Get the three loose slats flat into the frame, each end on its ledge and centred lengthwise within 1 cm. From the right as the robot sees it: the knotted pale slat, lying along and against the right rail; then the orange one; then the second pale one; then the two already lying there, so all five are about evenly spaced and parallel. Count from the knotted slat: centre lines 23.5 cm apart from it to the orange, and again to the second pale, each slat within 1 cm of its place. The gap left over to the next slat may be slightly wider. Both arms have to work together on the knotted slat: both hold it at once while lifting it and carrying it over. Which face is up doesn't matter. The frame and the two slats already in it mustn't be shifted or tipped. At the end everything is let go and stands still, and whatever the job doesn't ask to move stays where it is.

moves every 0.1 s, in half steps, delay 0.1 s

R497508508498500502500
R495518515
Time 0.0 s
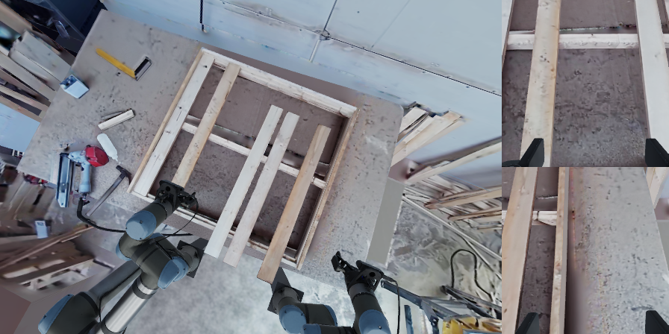C580 R596737205519588544592500461087 L429740274518589543592501460087

R487542538491500504486
R480560555487500506486
R472586578478500508473
R468596588476500510486
R466606596474500511472
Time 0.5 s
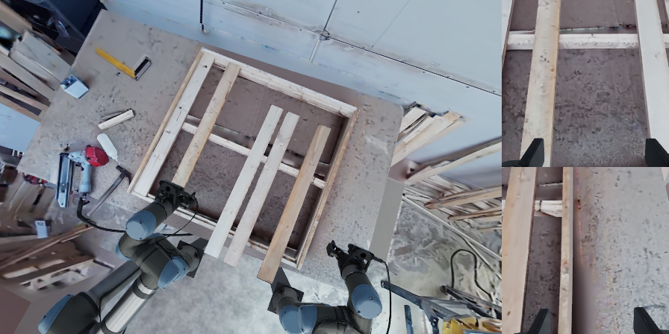C580 R592749216515593535592500461065 L429740274518589543592501460087

R466604596475500512485
R466604596476500510471
R466604596476502510485
R466604596476502510472
R466604596475502512485
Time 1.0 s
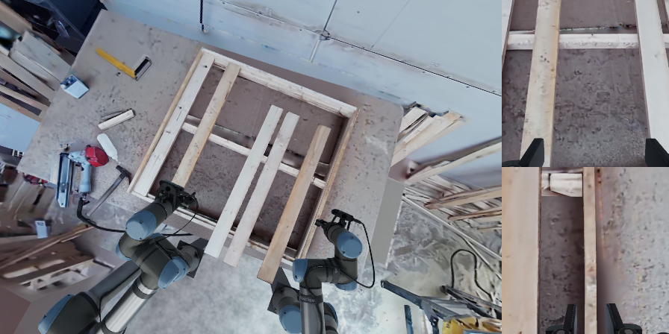C580 R585773238507599516592500460027 L429740274518589543592501460087

R469604590478500510476
R472606586480500509489
R480604567487500506488
R486598556493500505500
R492574533
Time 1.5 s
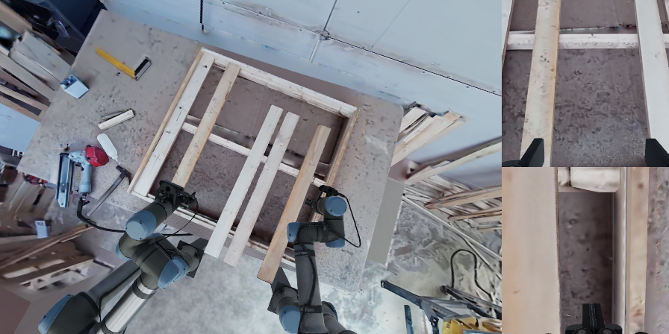C580 R579796256501600501592500460001 L429740274518589543592501460087

R496552520
R499524506
R500512502
R498502500
hold
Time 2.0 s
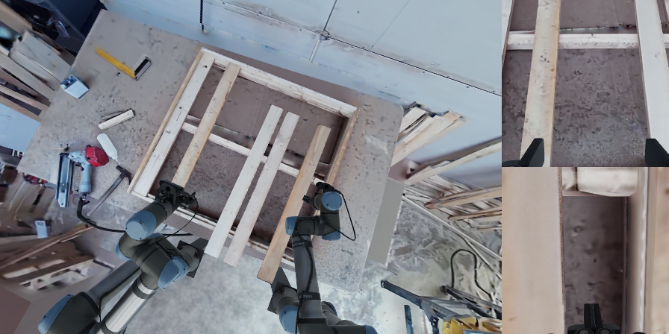C580 R578805260500600500592500460000 L429740274518589543592501460087

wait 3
R500514502
R500528502
R500552502
R498564502
R489562506
R480548509
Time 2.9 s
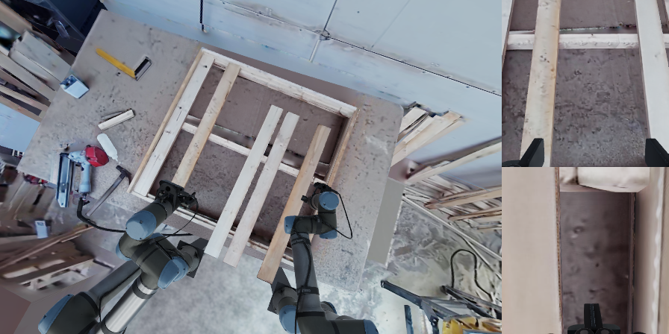C580 R578814260500600500592500460000 L429740274518589543592501460087

R467522514
R458506517
R453494522
R451494522
R453494522
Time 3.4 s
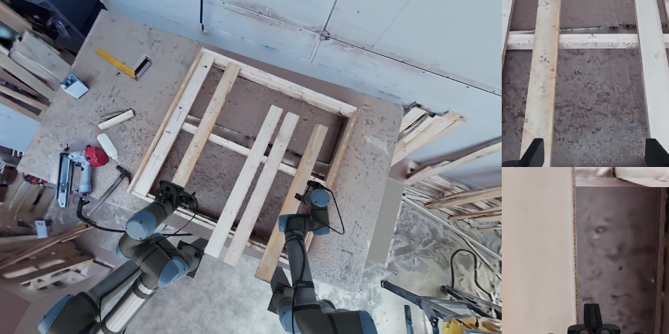C580 R570818264500600500592500460000 L429740274518589543592501460087

R451494522
R458494519
R463496516
R480496509
R491498504
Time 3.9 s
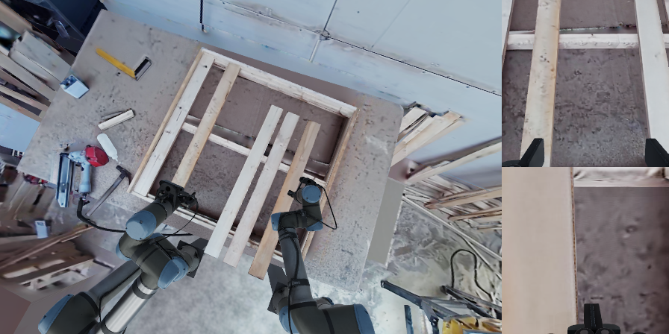C580 R561817267500600500592500460000 L429740274518589543592501460087

R500500500
R500500500
R507502497
R504500499
hold
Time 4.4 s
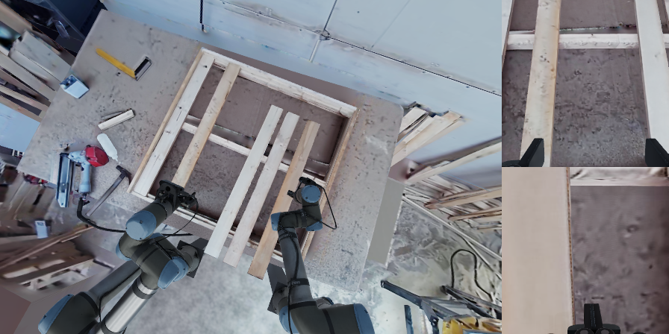C580 R561817267500600500592500460000 L429740274518589543592501460087

hold
R502486498
R503474496
R502446490
R500428488
R482424478502500498514
R465436471
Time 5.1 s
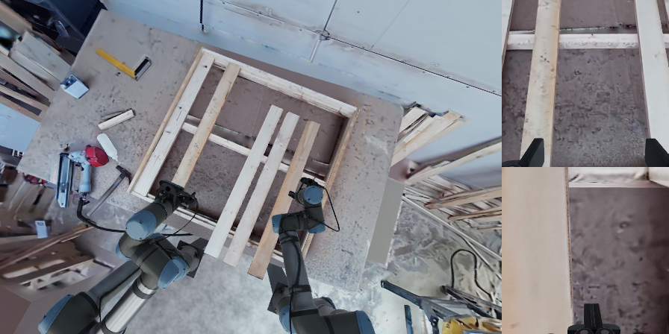C580 R561808265500600500592500460001 L429740274518589543592501460087

R438462462505500497507
R426482458505500497500
R402496448507500497504
R391496442509500497509
R380496435511500496516
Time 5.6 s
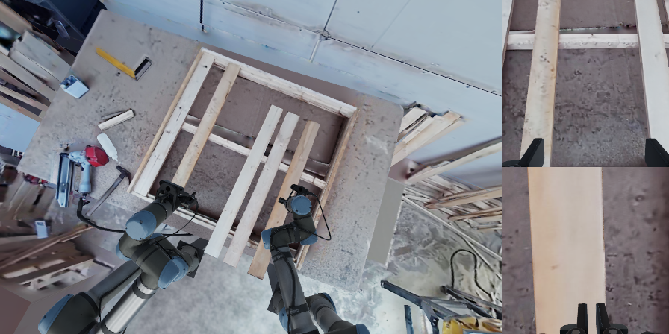C580 R545801256502600504592500460014 L429740274518589543592501460087

R379496437511500496509
R377496437509500496516
R379496437509500497509
R378496435509500496517 L508508501
R380498435509500496509 L516516503496500501500
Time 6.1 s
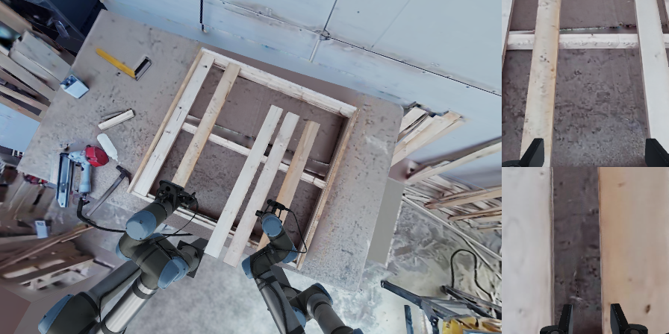C580 R520801243504599510592500460035 L429740274518589543592501460087

R378498435509502496516 L537540507491500504500
R380498435509502496509 L553558512487500506500
R380496435509500496517 L573580513484500507500
R380496435509500496508 L580592517482500507500
R380498435509500496516 L589600516480500509500
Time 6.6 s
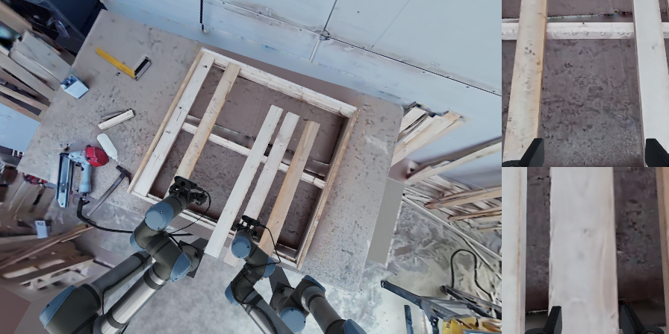C580 R490800227508598518591500459057 L439751277514592536592501460087

R380498435509500496509 L589598516480500509500
R378498435509500496517 L589598516480500509500
R378498435509500496509 L589598516480502509500
R394498444509500497514 L589596516481502507500
R409498453507500497505 L589594516481500507500
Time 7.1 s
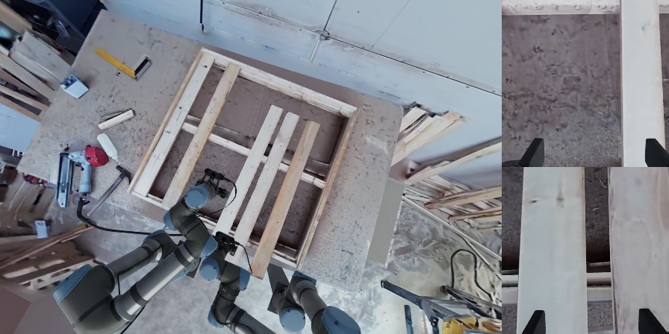C580 R463800213511596525591500459079 L459774280508598521591501460087

R433512465505500497508 L589596516481500507500
R444524472505500497500 L588596518480500509500
R470536484 L584590517482500509500
R483534491 L578584516482500507500
R498524498 L561578511487500506500
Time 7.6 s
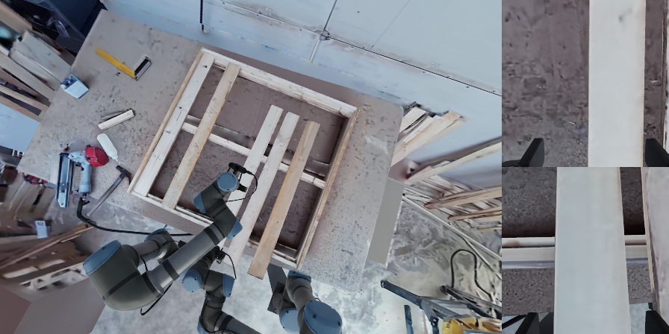C580 R450803206513595528591500459087 L478795284502600506591500459087

R498510498 L545576508489500504500
L524560504
L512544502
L502522500
L500512498
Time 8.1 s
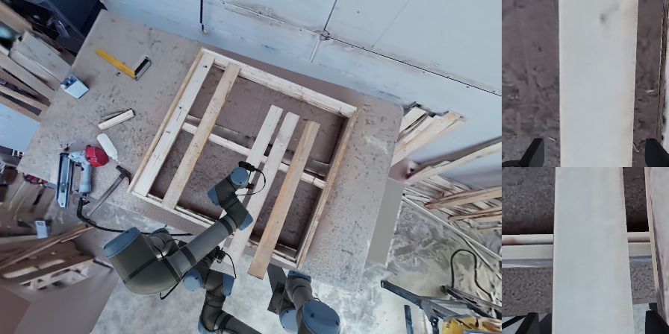C580 R450805206513595528591500459087 L486808285500600500591500459087

hold
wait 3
R502508500 L502510498
R502516500 L504516499
R502526500 L505528497
R502530502 L502532498
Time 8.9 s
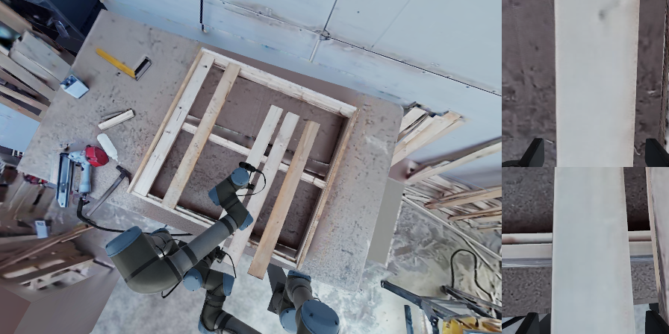C580 R450807205513595528591500459087 L486811285500600500591500459087

R504532503 L500534498
R504532501 L500530500
R504526501 L500526500
R502522500 L500524500
R500512500 L500514500
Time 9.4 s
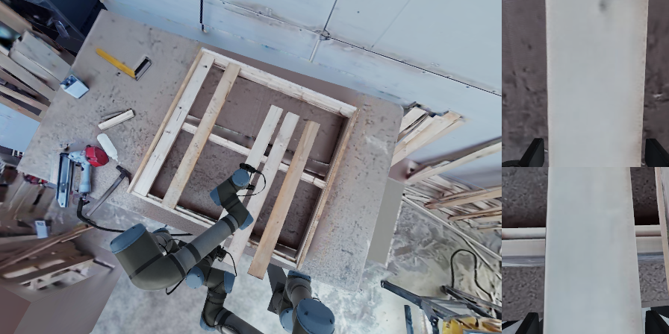C580 R450813206513595528591500459087 L487817285500600500591500459087

R502508500 L500506500
R502502500500500500467 L500500500500500500467
R502502500500500500467 L500500500500500500467
R500502500500500500470 L500500500500500500468
R500502500500500500479 L500500498500500500480
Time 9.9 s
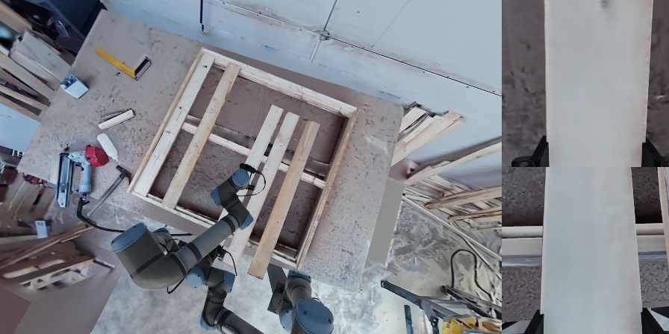C580 R450814206513595528591500459076 L487819285500600500591500459075

R500500500500500500479 L500500498500500500480
R500500500500500500479 L500500500500500500480
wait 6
R500494500 L500492498
R500486500 L500484498
R502464500 L500464500
R502448502 L502446500
R508438501 L508436501
R514440501 L514436501
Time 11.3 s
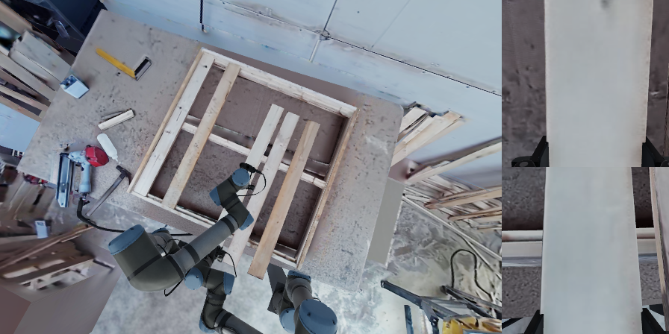C580 R450808205513595528591500459076 L487813285499600499591500459075

R533452500 L533448500
R545464500 L545460498
R563484499 L564480497
R570496496 L570492496
R586504495 L586500495502500498490
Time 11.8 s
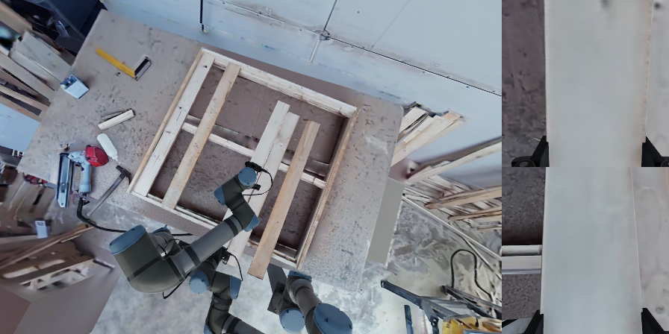C580 R459800205513595528591500459076 L496805284500600500591500459075

R596504495 L596500495
R605504495502500500490 L606500497
R605504495 L604500497
R605506495 L605500495502500498490
R605506495502500500490 L607498495
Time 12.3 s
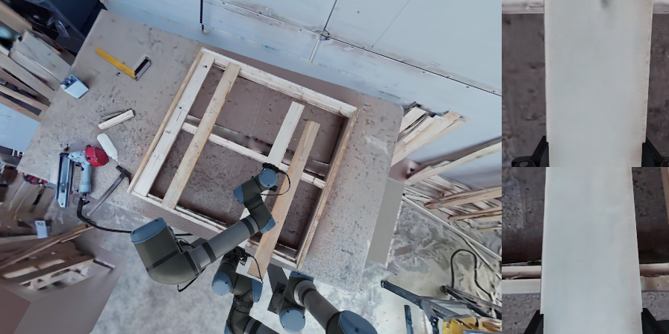C580 R481802204513595529591500460076 L517805283500600500591500459075

R607506495 L607498495
R607504495 L606500497
R605504495502500498490 L604500497502500498490
R605506493 L607500495
R605506493 L605500495
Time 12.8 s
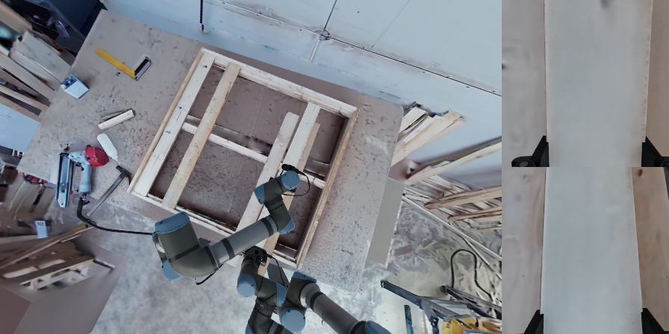C580 R505803202514594531591500459076 L541806281501600501591500459075

R607508493 L607502495
R604510488 L605504493502500498490
R604512484 L606504489
R600514477 L599510481
R596516475 L597512479
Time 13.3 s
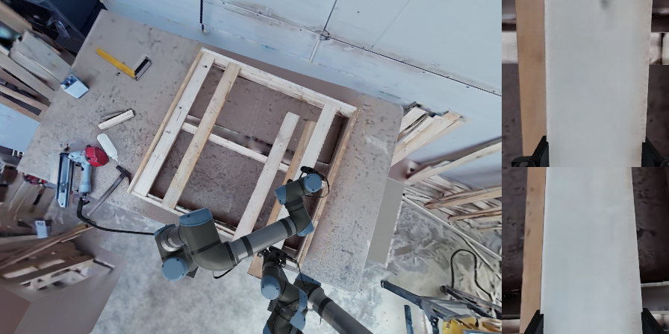C580 R528805200514594531591500460076 L565807279501600502591500459075

R580518474 L581514478
R567516476 L568510482
R544512484 L543508487
R531508487 L532504492
R513504494 L514500499
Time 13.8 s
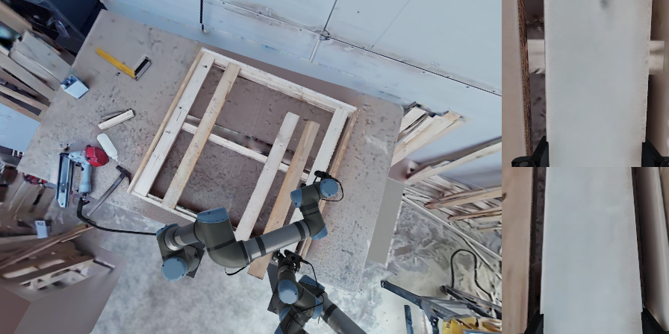C580 R544808196514594531591500460076 L580810274501600502591500459075

R507502495 L508498501
L501496504
L499496504
L499496504
L499496504
L501496504
L501496504
L499496504
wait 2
L500496502
L500496502
R501502504 L503498509
R504504511502500500490 L505500515
R512506525 L511502528502498498490
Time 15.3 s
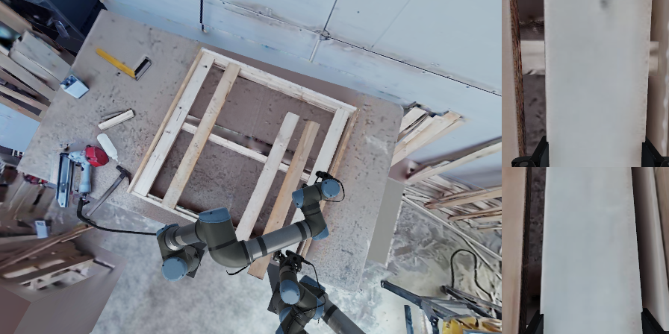C580 R545809196514594531591500459076 L582810274501600503591500459075

R515510531 L514504537
R517516531500500498490 L514510537
R512522525 L511516530
R508530512 L505526519
R505534505 L502532511
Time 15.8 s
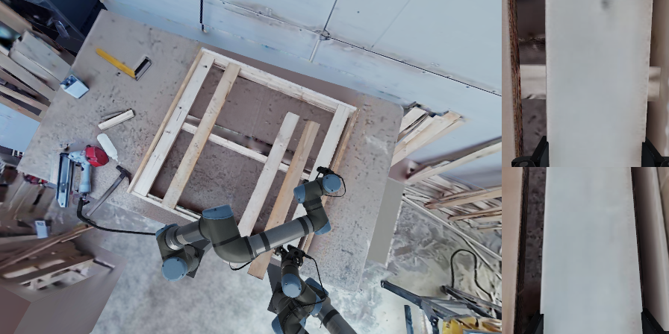C580 R548812202514593533591500460076 L584813280502600503592500460075

R500534498 L499532504
R500530498 L499530504
R500522498 L497522504
R500518498 L497516504
R500510498 L497508504
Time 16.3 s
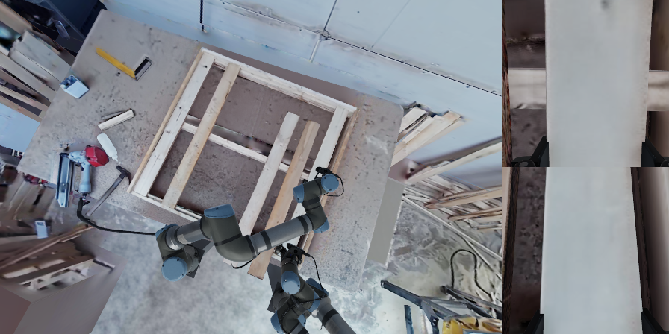C580 R548818202515593533591500460076 L585819281502600503592499460075

R500506500 L499504504
R500502500500500500514 L499502504502500500514
R500502498500500500511 L499500504502500500512
R500500498500498500511 L499500504502500500512
L498500500500500500508
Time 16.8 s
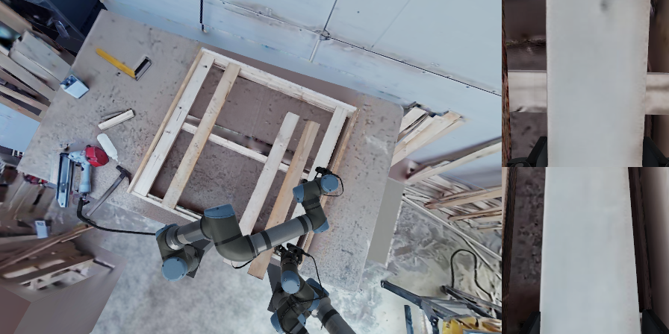C580 R548819202515593532591500460085 L584820281502600504592500460084

hold
hold
hold
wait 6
R500488500 L500498500497500493500
R500474500 L502496500492500486500
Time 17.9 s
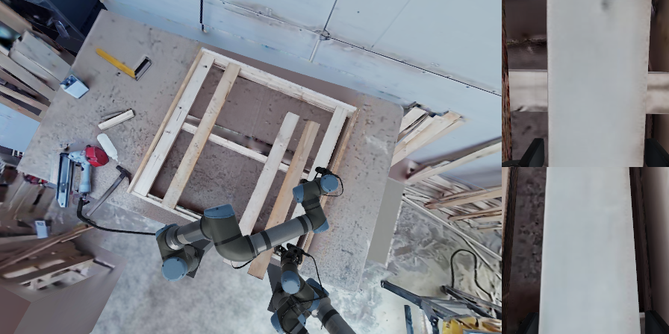C580 R548819202514593533592500460087 L584820281502600504592499460087

R500448500 L502490498485500471500
R500432500 L502486498479500462500
R514426501 L498484498476502455500
R526434501 L500484500474502455500
R552452503 L498488498477502459500
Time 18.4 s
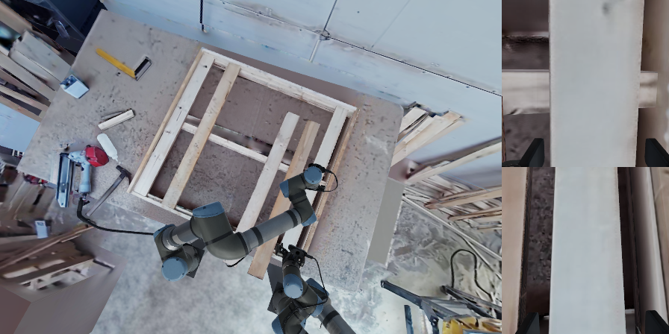C580 R550806202514593533592500460087 L585817281527596491588471462087

R568464504 L500488500480500466500
R591474504498500502500 L509492496489500480500
R597472505 L518492493494500489500
R577480504 L525496488
R550486503 L525500486
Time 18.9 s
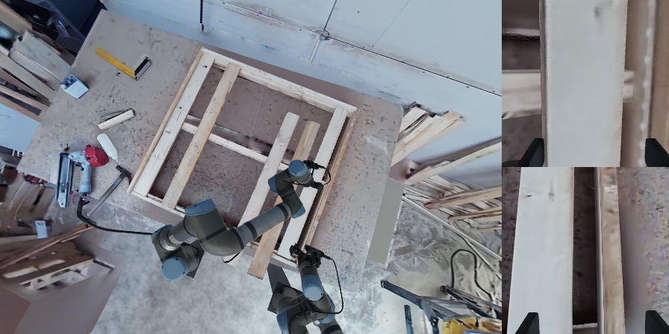C580 R567798203514594532592500460087 L586814281546587481580450466087

R520496502 L527502487
R508498501 L525502488
L525502488
L523502488
L521502487
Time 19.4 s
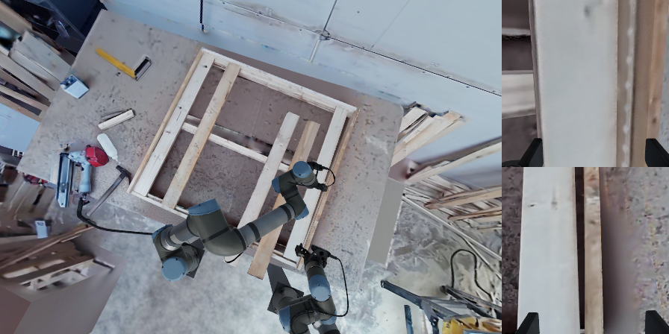C580 R571797203514594532592500460087 L591814279546586480579450466088

L518502489
L512504492
L507506495
L503508496
L503508496
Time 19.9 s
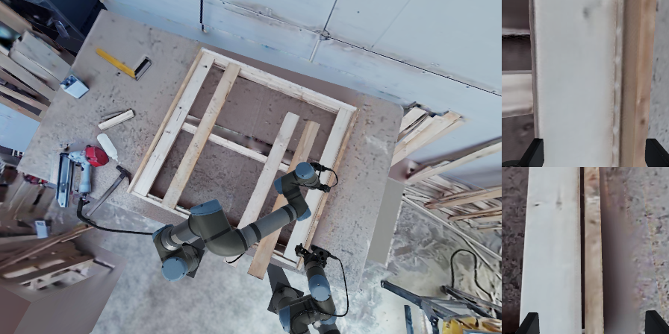C580 R571797203514594532592500460087 L594813278546586480579450466088

L501508496
L501508496
L501508496
L501508496
L501508496
L501508496
L501508496
L501508496
L501508496
L496496497
L494486499
L483462503
L479440506
L459442511503500505500
L447458511504500509500
L425482513508500514500
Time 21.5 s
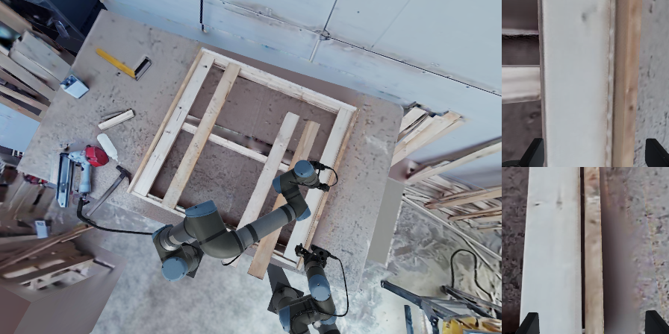C580 R571797203514594532592500460087 L589804278544588481580452465088

L410492512507500516500
L390502514509500520500
L379500517510500522500
L371502517510502524500
L371500517510502524500
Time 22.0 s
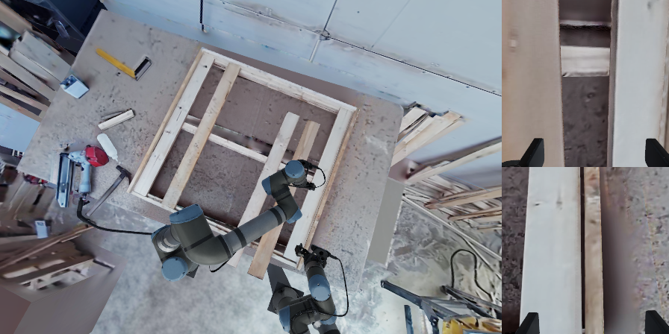C580 R571797203514594532592500460087 L566804281531594487586466463088

L371500517510500524500
L371500517512500525500
L371502515512500525500
L373500516510500522500
L390500514509500520500
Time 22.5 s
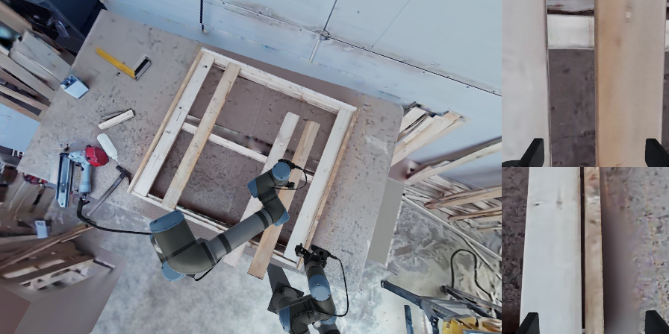C580 R571797203514594532592500460087 L537804285512599495591487460088

L406500513507500518500
L431514510506502513500
L444528506504500511500
L469534504503500505500
L485532503
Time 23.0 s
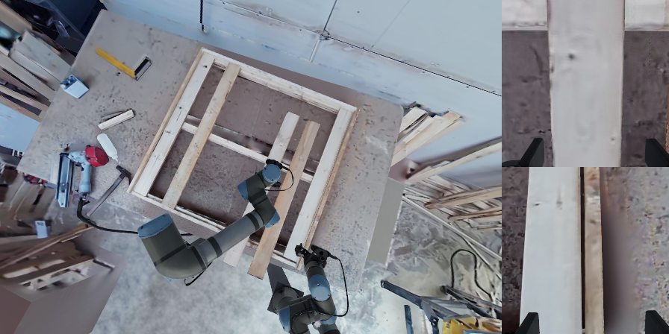C580 R571797203514594532592500460087 L520807287501600499591499460088

L496518501
L498510500
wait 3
L500508500
L498516500
L498526498
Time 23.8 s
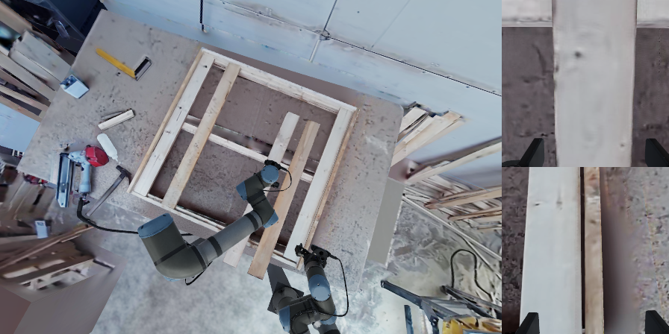C580 R571797203514594532592500460087 L518811288500600500592500460088

L498530498
L500530500
L500528500
L500524500
L500522500
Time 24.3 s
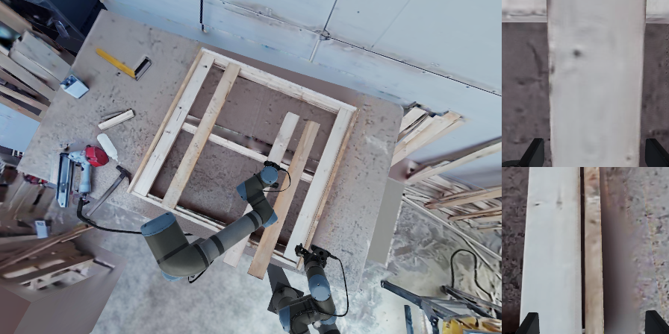C580 R571797203514594532592500460087 L518817287500600500592500460088

L500512500
L500506500
L500500498500500502467
L500500500500500500467
L500500500500500500468
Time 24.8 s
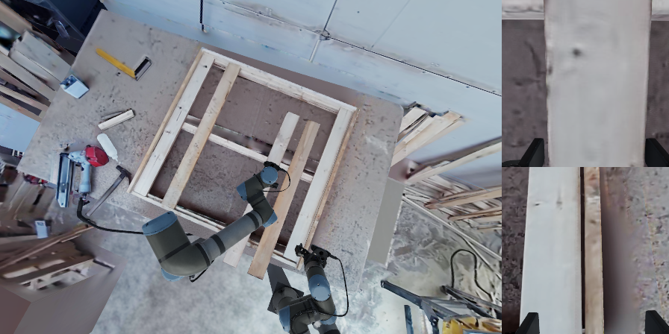C580 R571797203514594532592500460087 L518819287500600500592500460087

L500496500500500500479
L500496498500500500479
L500496498500500500478
hold
hold
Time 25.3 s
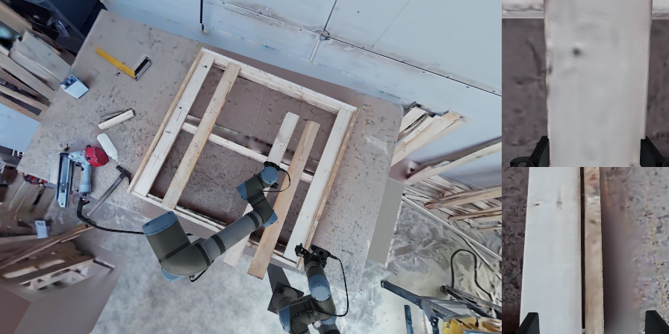C580 R571797203514594532592500460087 L518819287500600500592500460077

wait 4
R504500511496502499500 L500490500
R506500523494502497500 L500482500
R514500555489502494500 L500460500
R519502577486502489500 L502444502
R528502605480504486500 L494436509
R528504617477504484500 L485440514
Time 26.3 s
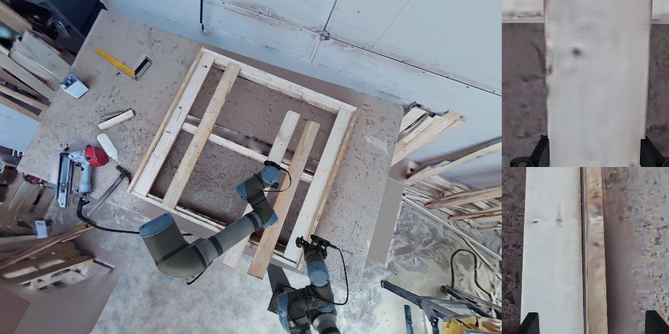C580 R574797214518595524591493459087 L518812287500600500592500460077

R532504626475504483500 L469458527
R530504625475504483500 L459474537
R532504626477506484500 L444494551502500498490
R530502627477506484500 L435502557
R530504625475504483500 L420510569
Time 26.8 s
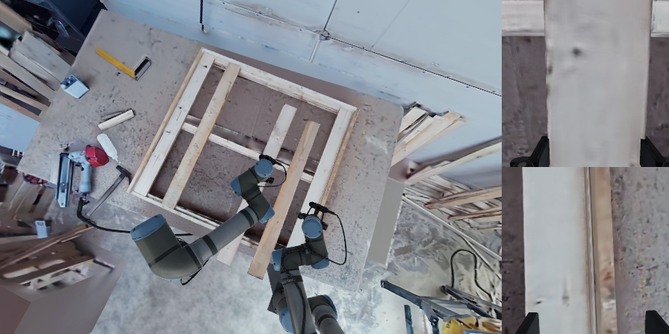C580 R580798242531595505588474459087 L509805294500600500592500460077

R530502625475504483500 L411514577502500500490
R529504621474504485500 L406516580504500501490
R528504617476506486500 L407518577
R523512596482504489500 L421516565502500498490
R520518579486504489500 L435514557
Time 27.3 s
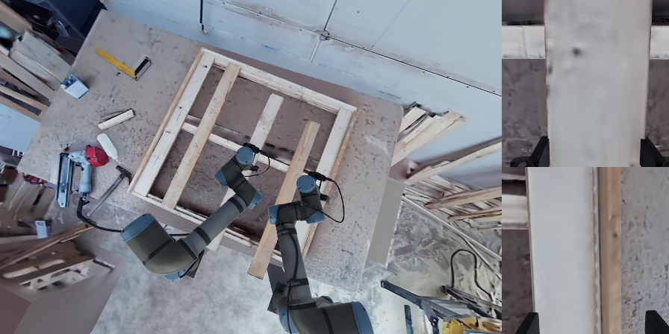C580 R586799269542590486582456463087 L490807311501600503592501460077

R515538550491502492500 L459508537
R512552535493502495500 L469508525
R508562512 L488504512
R505558505 L495504507
R509546496
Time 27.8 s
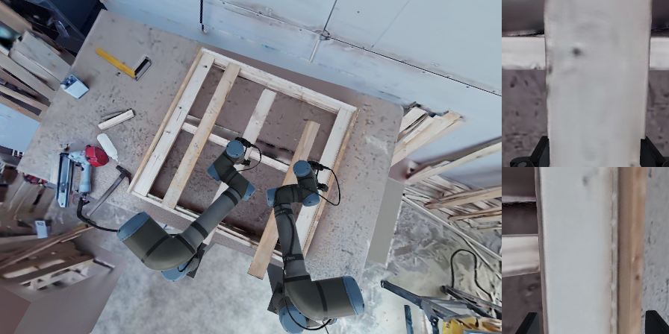C580 R588807279546587480579450465087 L482809317501600503592500460077

R513536494
R520518491
R522506492
R520498489
R516494493
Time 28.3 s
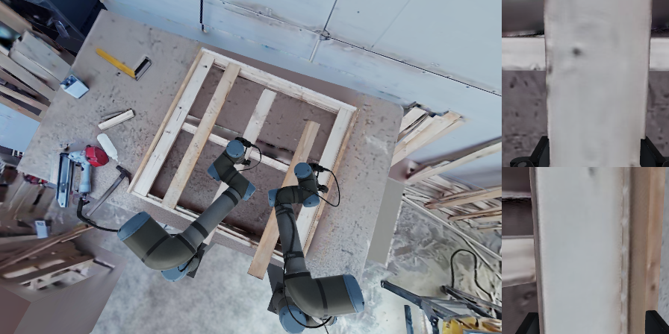C580 R591814278546587480579450465087 L482809318501600503592500460077

R509494496
R507496497
R502484500
R498472502
R485448505
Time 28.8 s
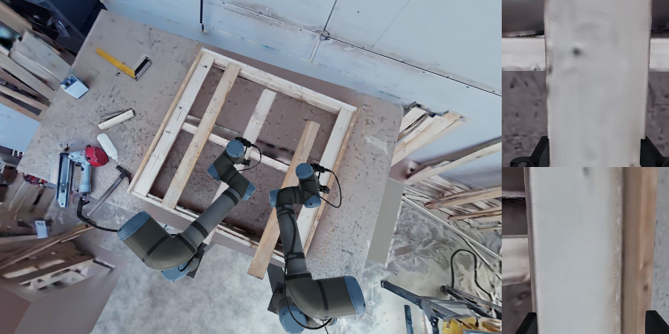C580 R592813277546587480579450466087 L482809318501600503592500460077

R474434508502500502500
R455444504506500511500
R443464498509500518500
R417488489511500526500
R401494486514498533500
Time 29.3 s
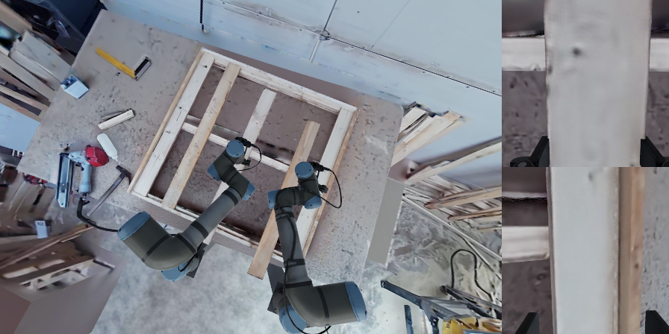C580 R583803278539590483583457464087 L482809318501600503592500460077

R385500483518498538500
R379498482519498540500
R387498484516500537500
R399498486514500535500
R425510490511500526500
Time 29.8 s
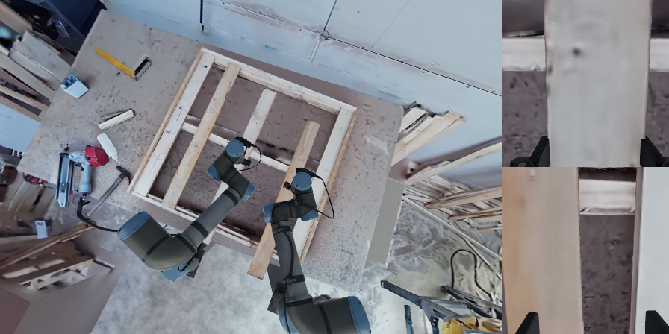C580 R558803274512599495591487461087 L482809318501600503592500460077

R439522491511500520500
R469532494504500511500
R484532497
R498522500
R500512498
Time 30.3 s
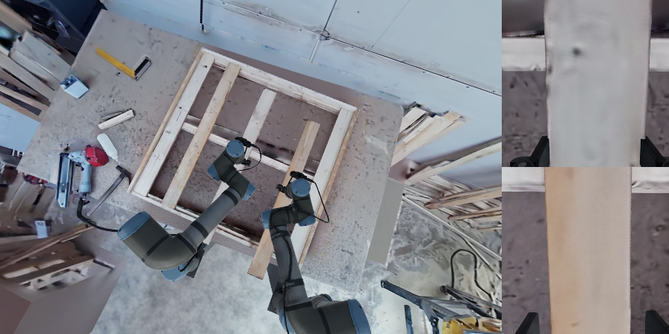C580 R548808273500600499592500461087 L482809318501600503592500460077

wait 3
R500508500 L503498507
R500516500 L503498515
R500526502 L512500535
R498532500 L518506546
R498532502 L527508562502500502490
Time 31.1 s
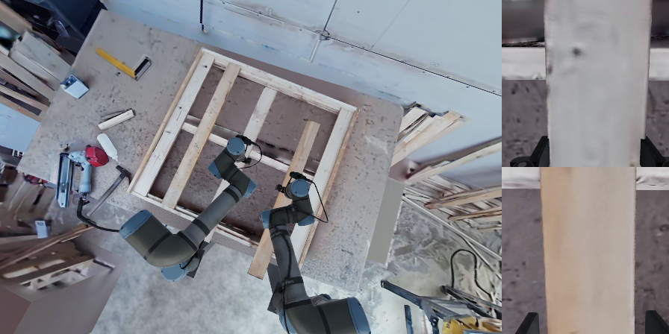C580 R548812273500600499592500461087 L483809322502600503592500460077

R500530500 L528508568
R500526500 L529506566
R500522498 L524506559
R500514500 L517514540
R500506500 L512520533
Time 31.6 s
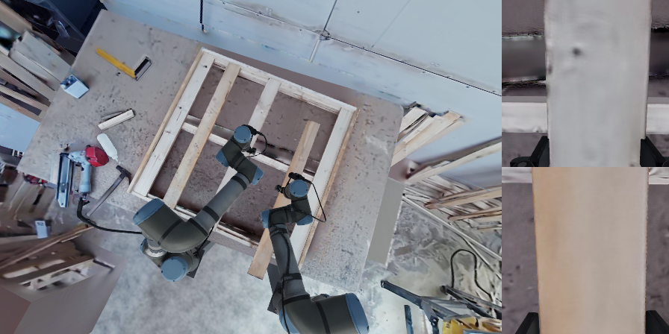C580 R548818273500600499592500461087 L490810336501600504592501460077

R500502500502500500468 L505530515
R500500500502500500468 L503532509
R500498500500500500470 L498534500
R500498500500500500475 L498532498
R500488502500500500475 L498524500
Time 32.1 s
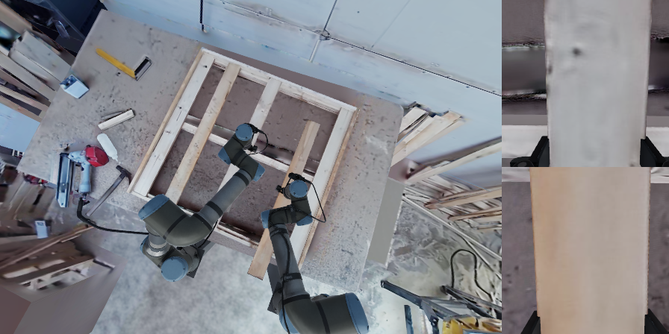C580 R548818273500600500592500461080 L491816339501600504592501460077

R500482502502500500475 L498518498
R500458502 L498510498
R500442502 L498506498
R494434511 L500502500500500502514
R489438518 L500502500500500502511
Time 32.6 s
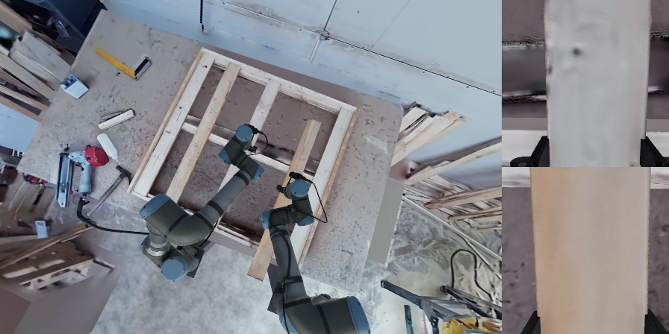C580 R548812273500600500592500461080 L491819339501600504592501460077

R477460535 L500500500500500500511
R471478546502500498490 L500500498500500500507
R460504562505502497490 L500488498
R455514571505502497490 L500474498
R453518571 L502448500
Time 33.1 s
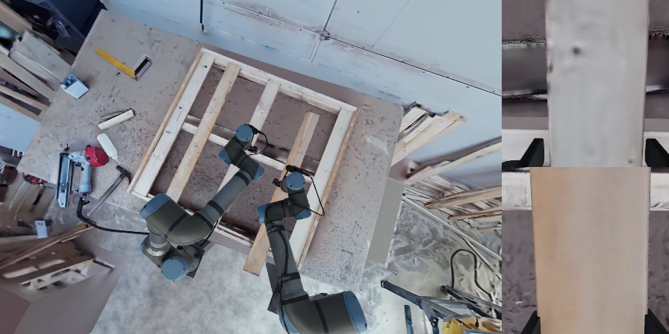C580 R542806282501600501592500460080 L491819339500600504592502460088

R458514565502502498490 L500430500
R469512545 L485424495
R480508533 L471430491502500498500
R492504513 L445442480505500497500
R497500506 L427450475507500495500
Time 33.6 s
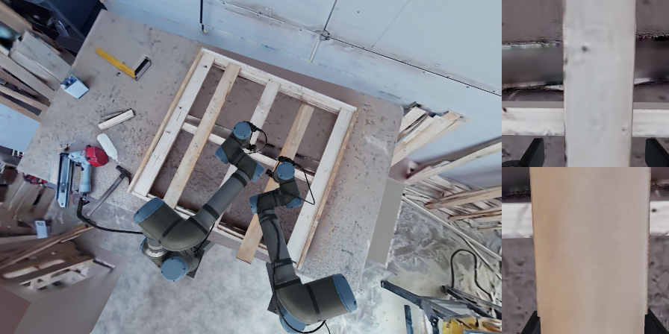C580 R535809293502600503591500459080 L489806338500600504592502460088

L401450464509500496500
L391442462509500496500
L382438456509500496500
L384438457509500494500
L393444460509500494500
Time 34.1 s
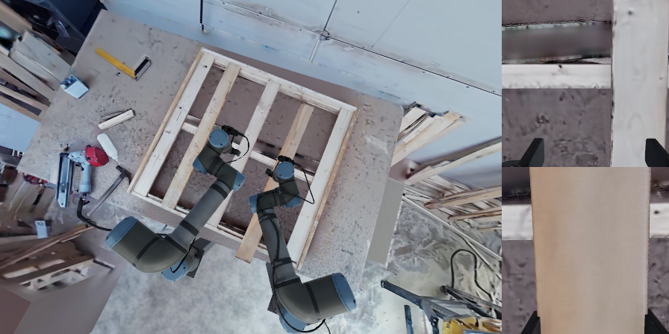C580 R534809294502600503591500459080 L465793329504599511592501460088

L405452464509500496500
L433466476507500497500
L454478484
L481490494
L491496496
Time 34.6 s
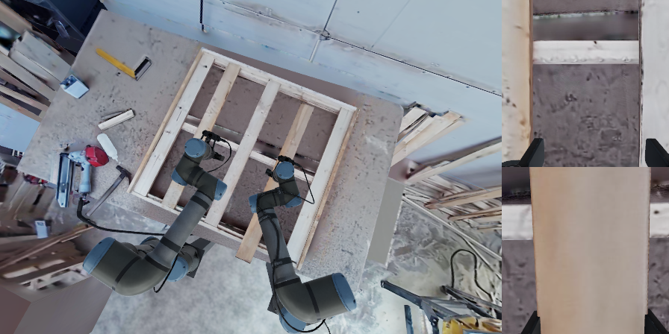C580 R534809294502600503591500459080 L449784323507598516592500460088

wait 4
R503500507
R508502514
R516504535
R524508549502500498490
R529508566
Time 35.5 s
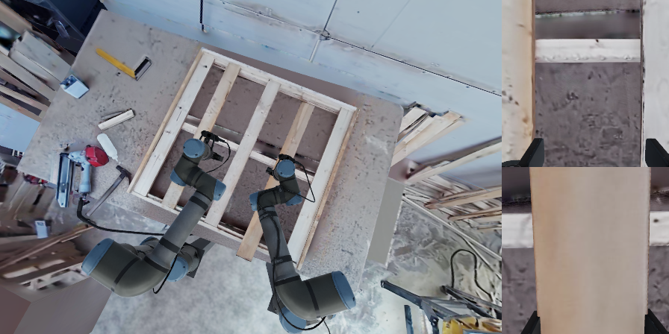C580 R536809297502600503591500459080 L448784322507598516592500460088

R532510569
R531510567
R528510558
R521514542
R516520533
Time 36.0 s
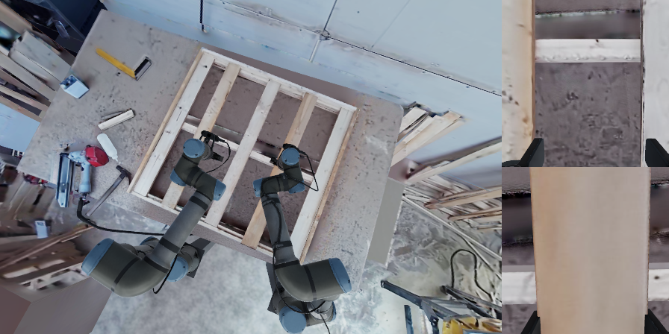C580 R542810311503600504591499459080 L448784322507598516592500460088

R509532518
R504538511
R502538502
R502534500
R502526500
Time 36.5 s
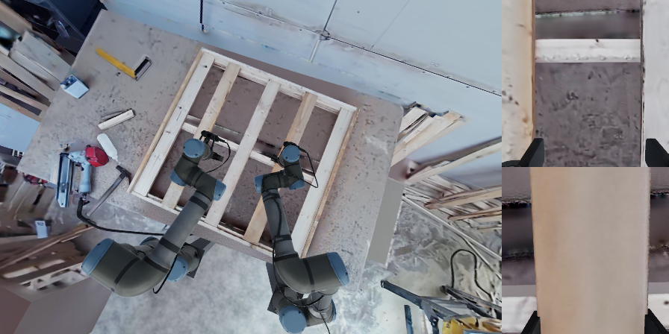C580 R543816314503600504591499459080 L448784322507598516592500460088

R502520502
R502514500
R502508500
R502506500
R502504500
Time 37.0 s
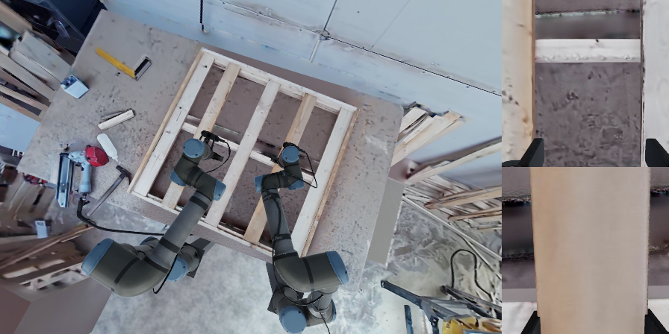C580 R543819314503600504591499459080 L448784322507598516592500460088

R502504500
R502504500
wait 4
R500500500500500500514
R500500500500500500508
R500500500500500500508
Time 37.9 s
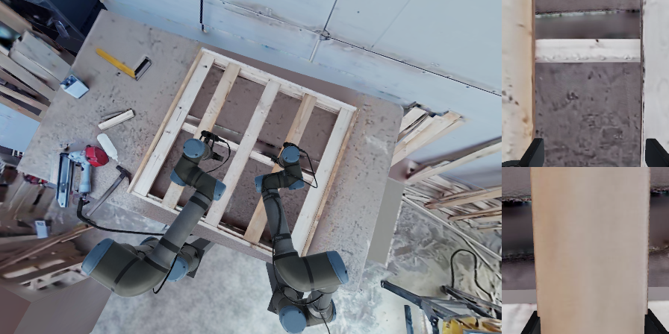C580 R543819314502600504591499459082 L448784322507598516592500460088

hold
hold
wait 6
R500486500
R500472500
R500442500
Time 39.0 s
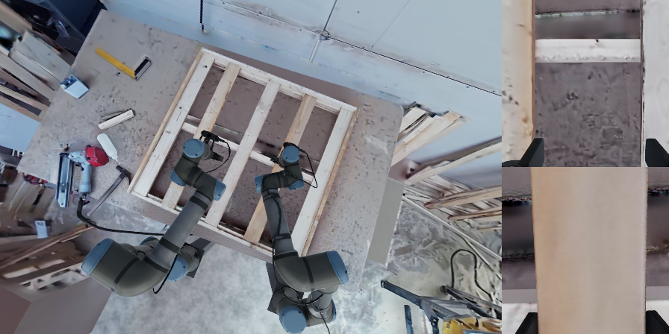C580 R543819314503600504591499459087 L448784322507598516592500460088

R500422500
R503416482
R506426465504498499500
R513432431509498497500
R516434411511498496500
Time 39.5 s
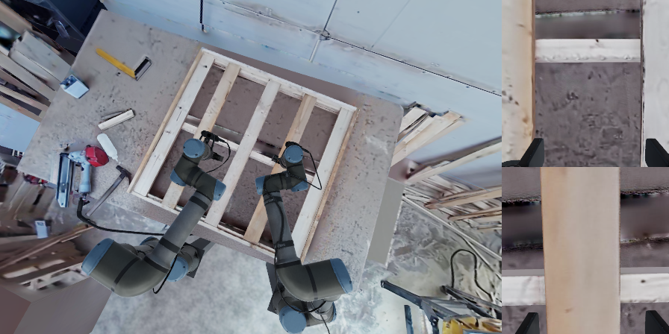C580 R544804310503600505592499460087 L448784322507598516592500460088

R518428389511500496500
R521424384511500496500
R520426388511500496500
R518432400511500498500
R511452429509500497500
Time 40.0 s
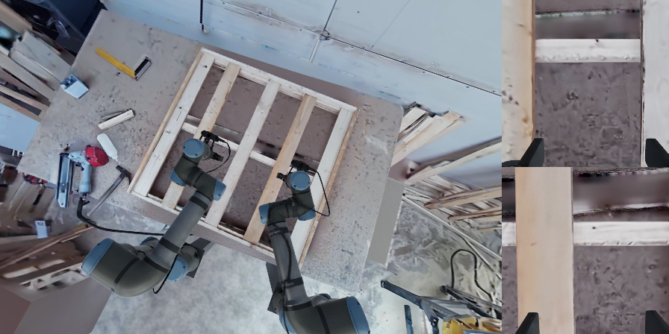C580 R549789286506599512592499460087 L448784322507598516592500460088

R507466452506500499500
R501484482
R499490492
hold
hold
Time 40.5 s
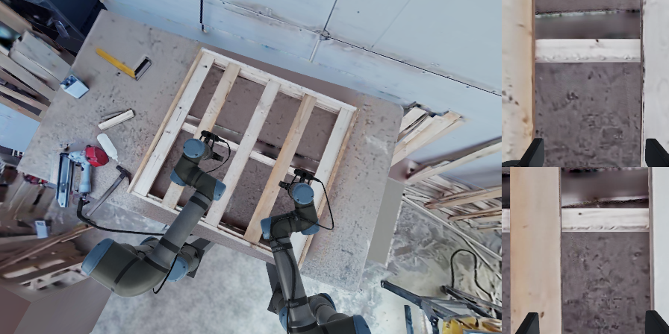C580 R551784278507599515592500460087 L448784322507598516592500460088

hold
hold
hold
hold
hold
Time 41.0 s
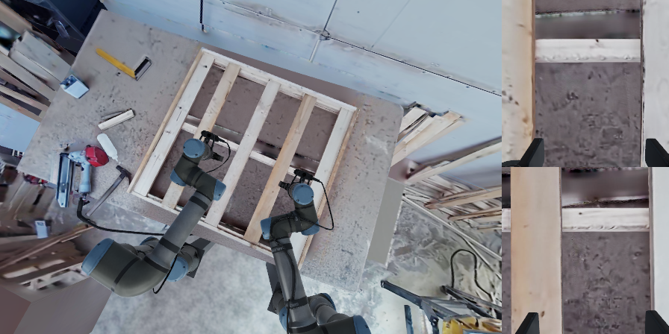C580 R550783277507599516592500460087 L448784322507598516592500460088

hold
hold
hold
hold
hold
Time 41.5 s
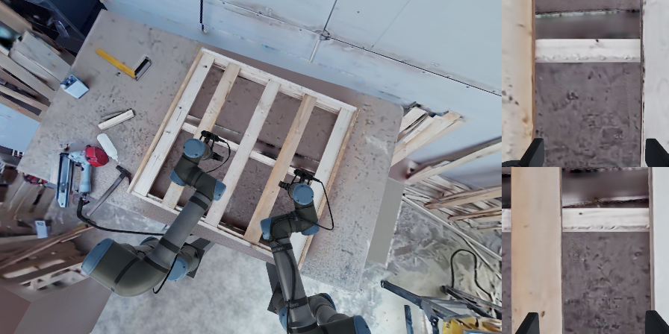C580 R550783278507599516592500460087 L448784322507598516592500460088

done
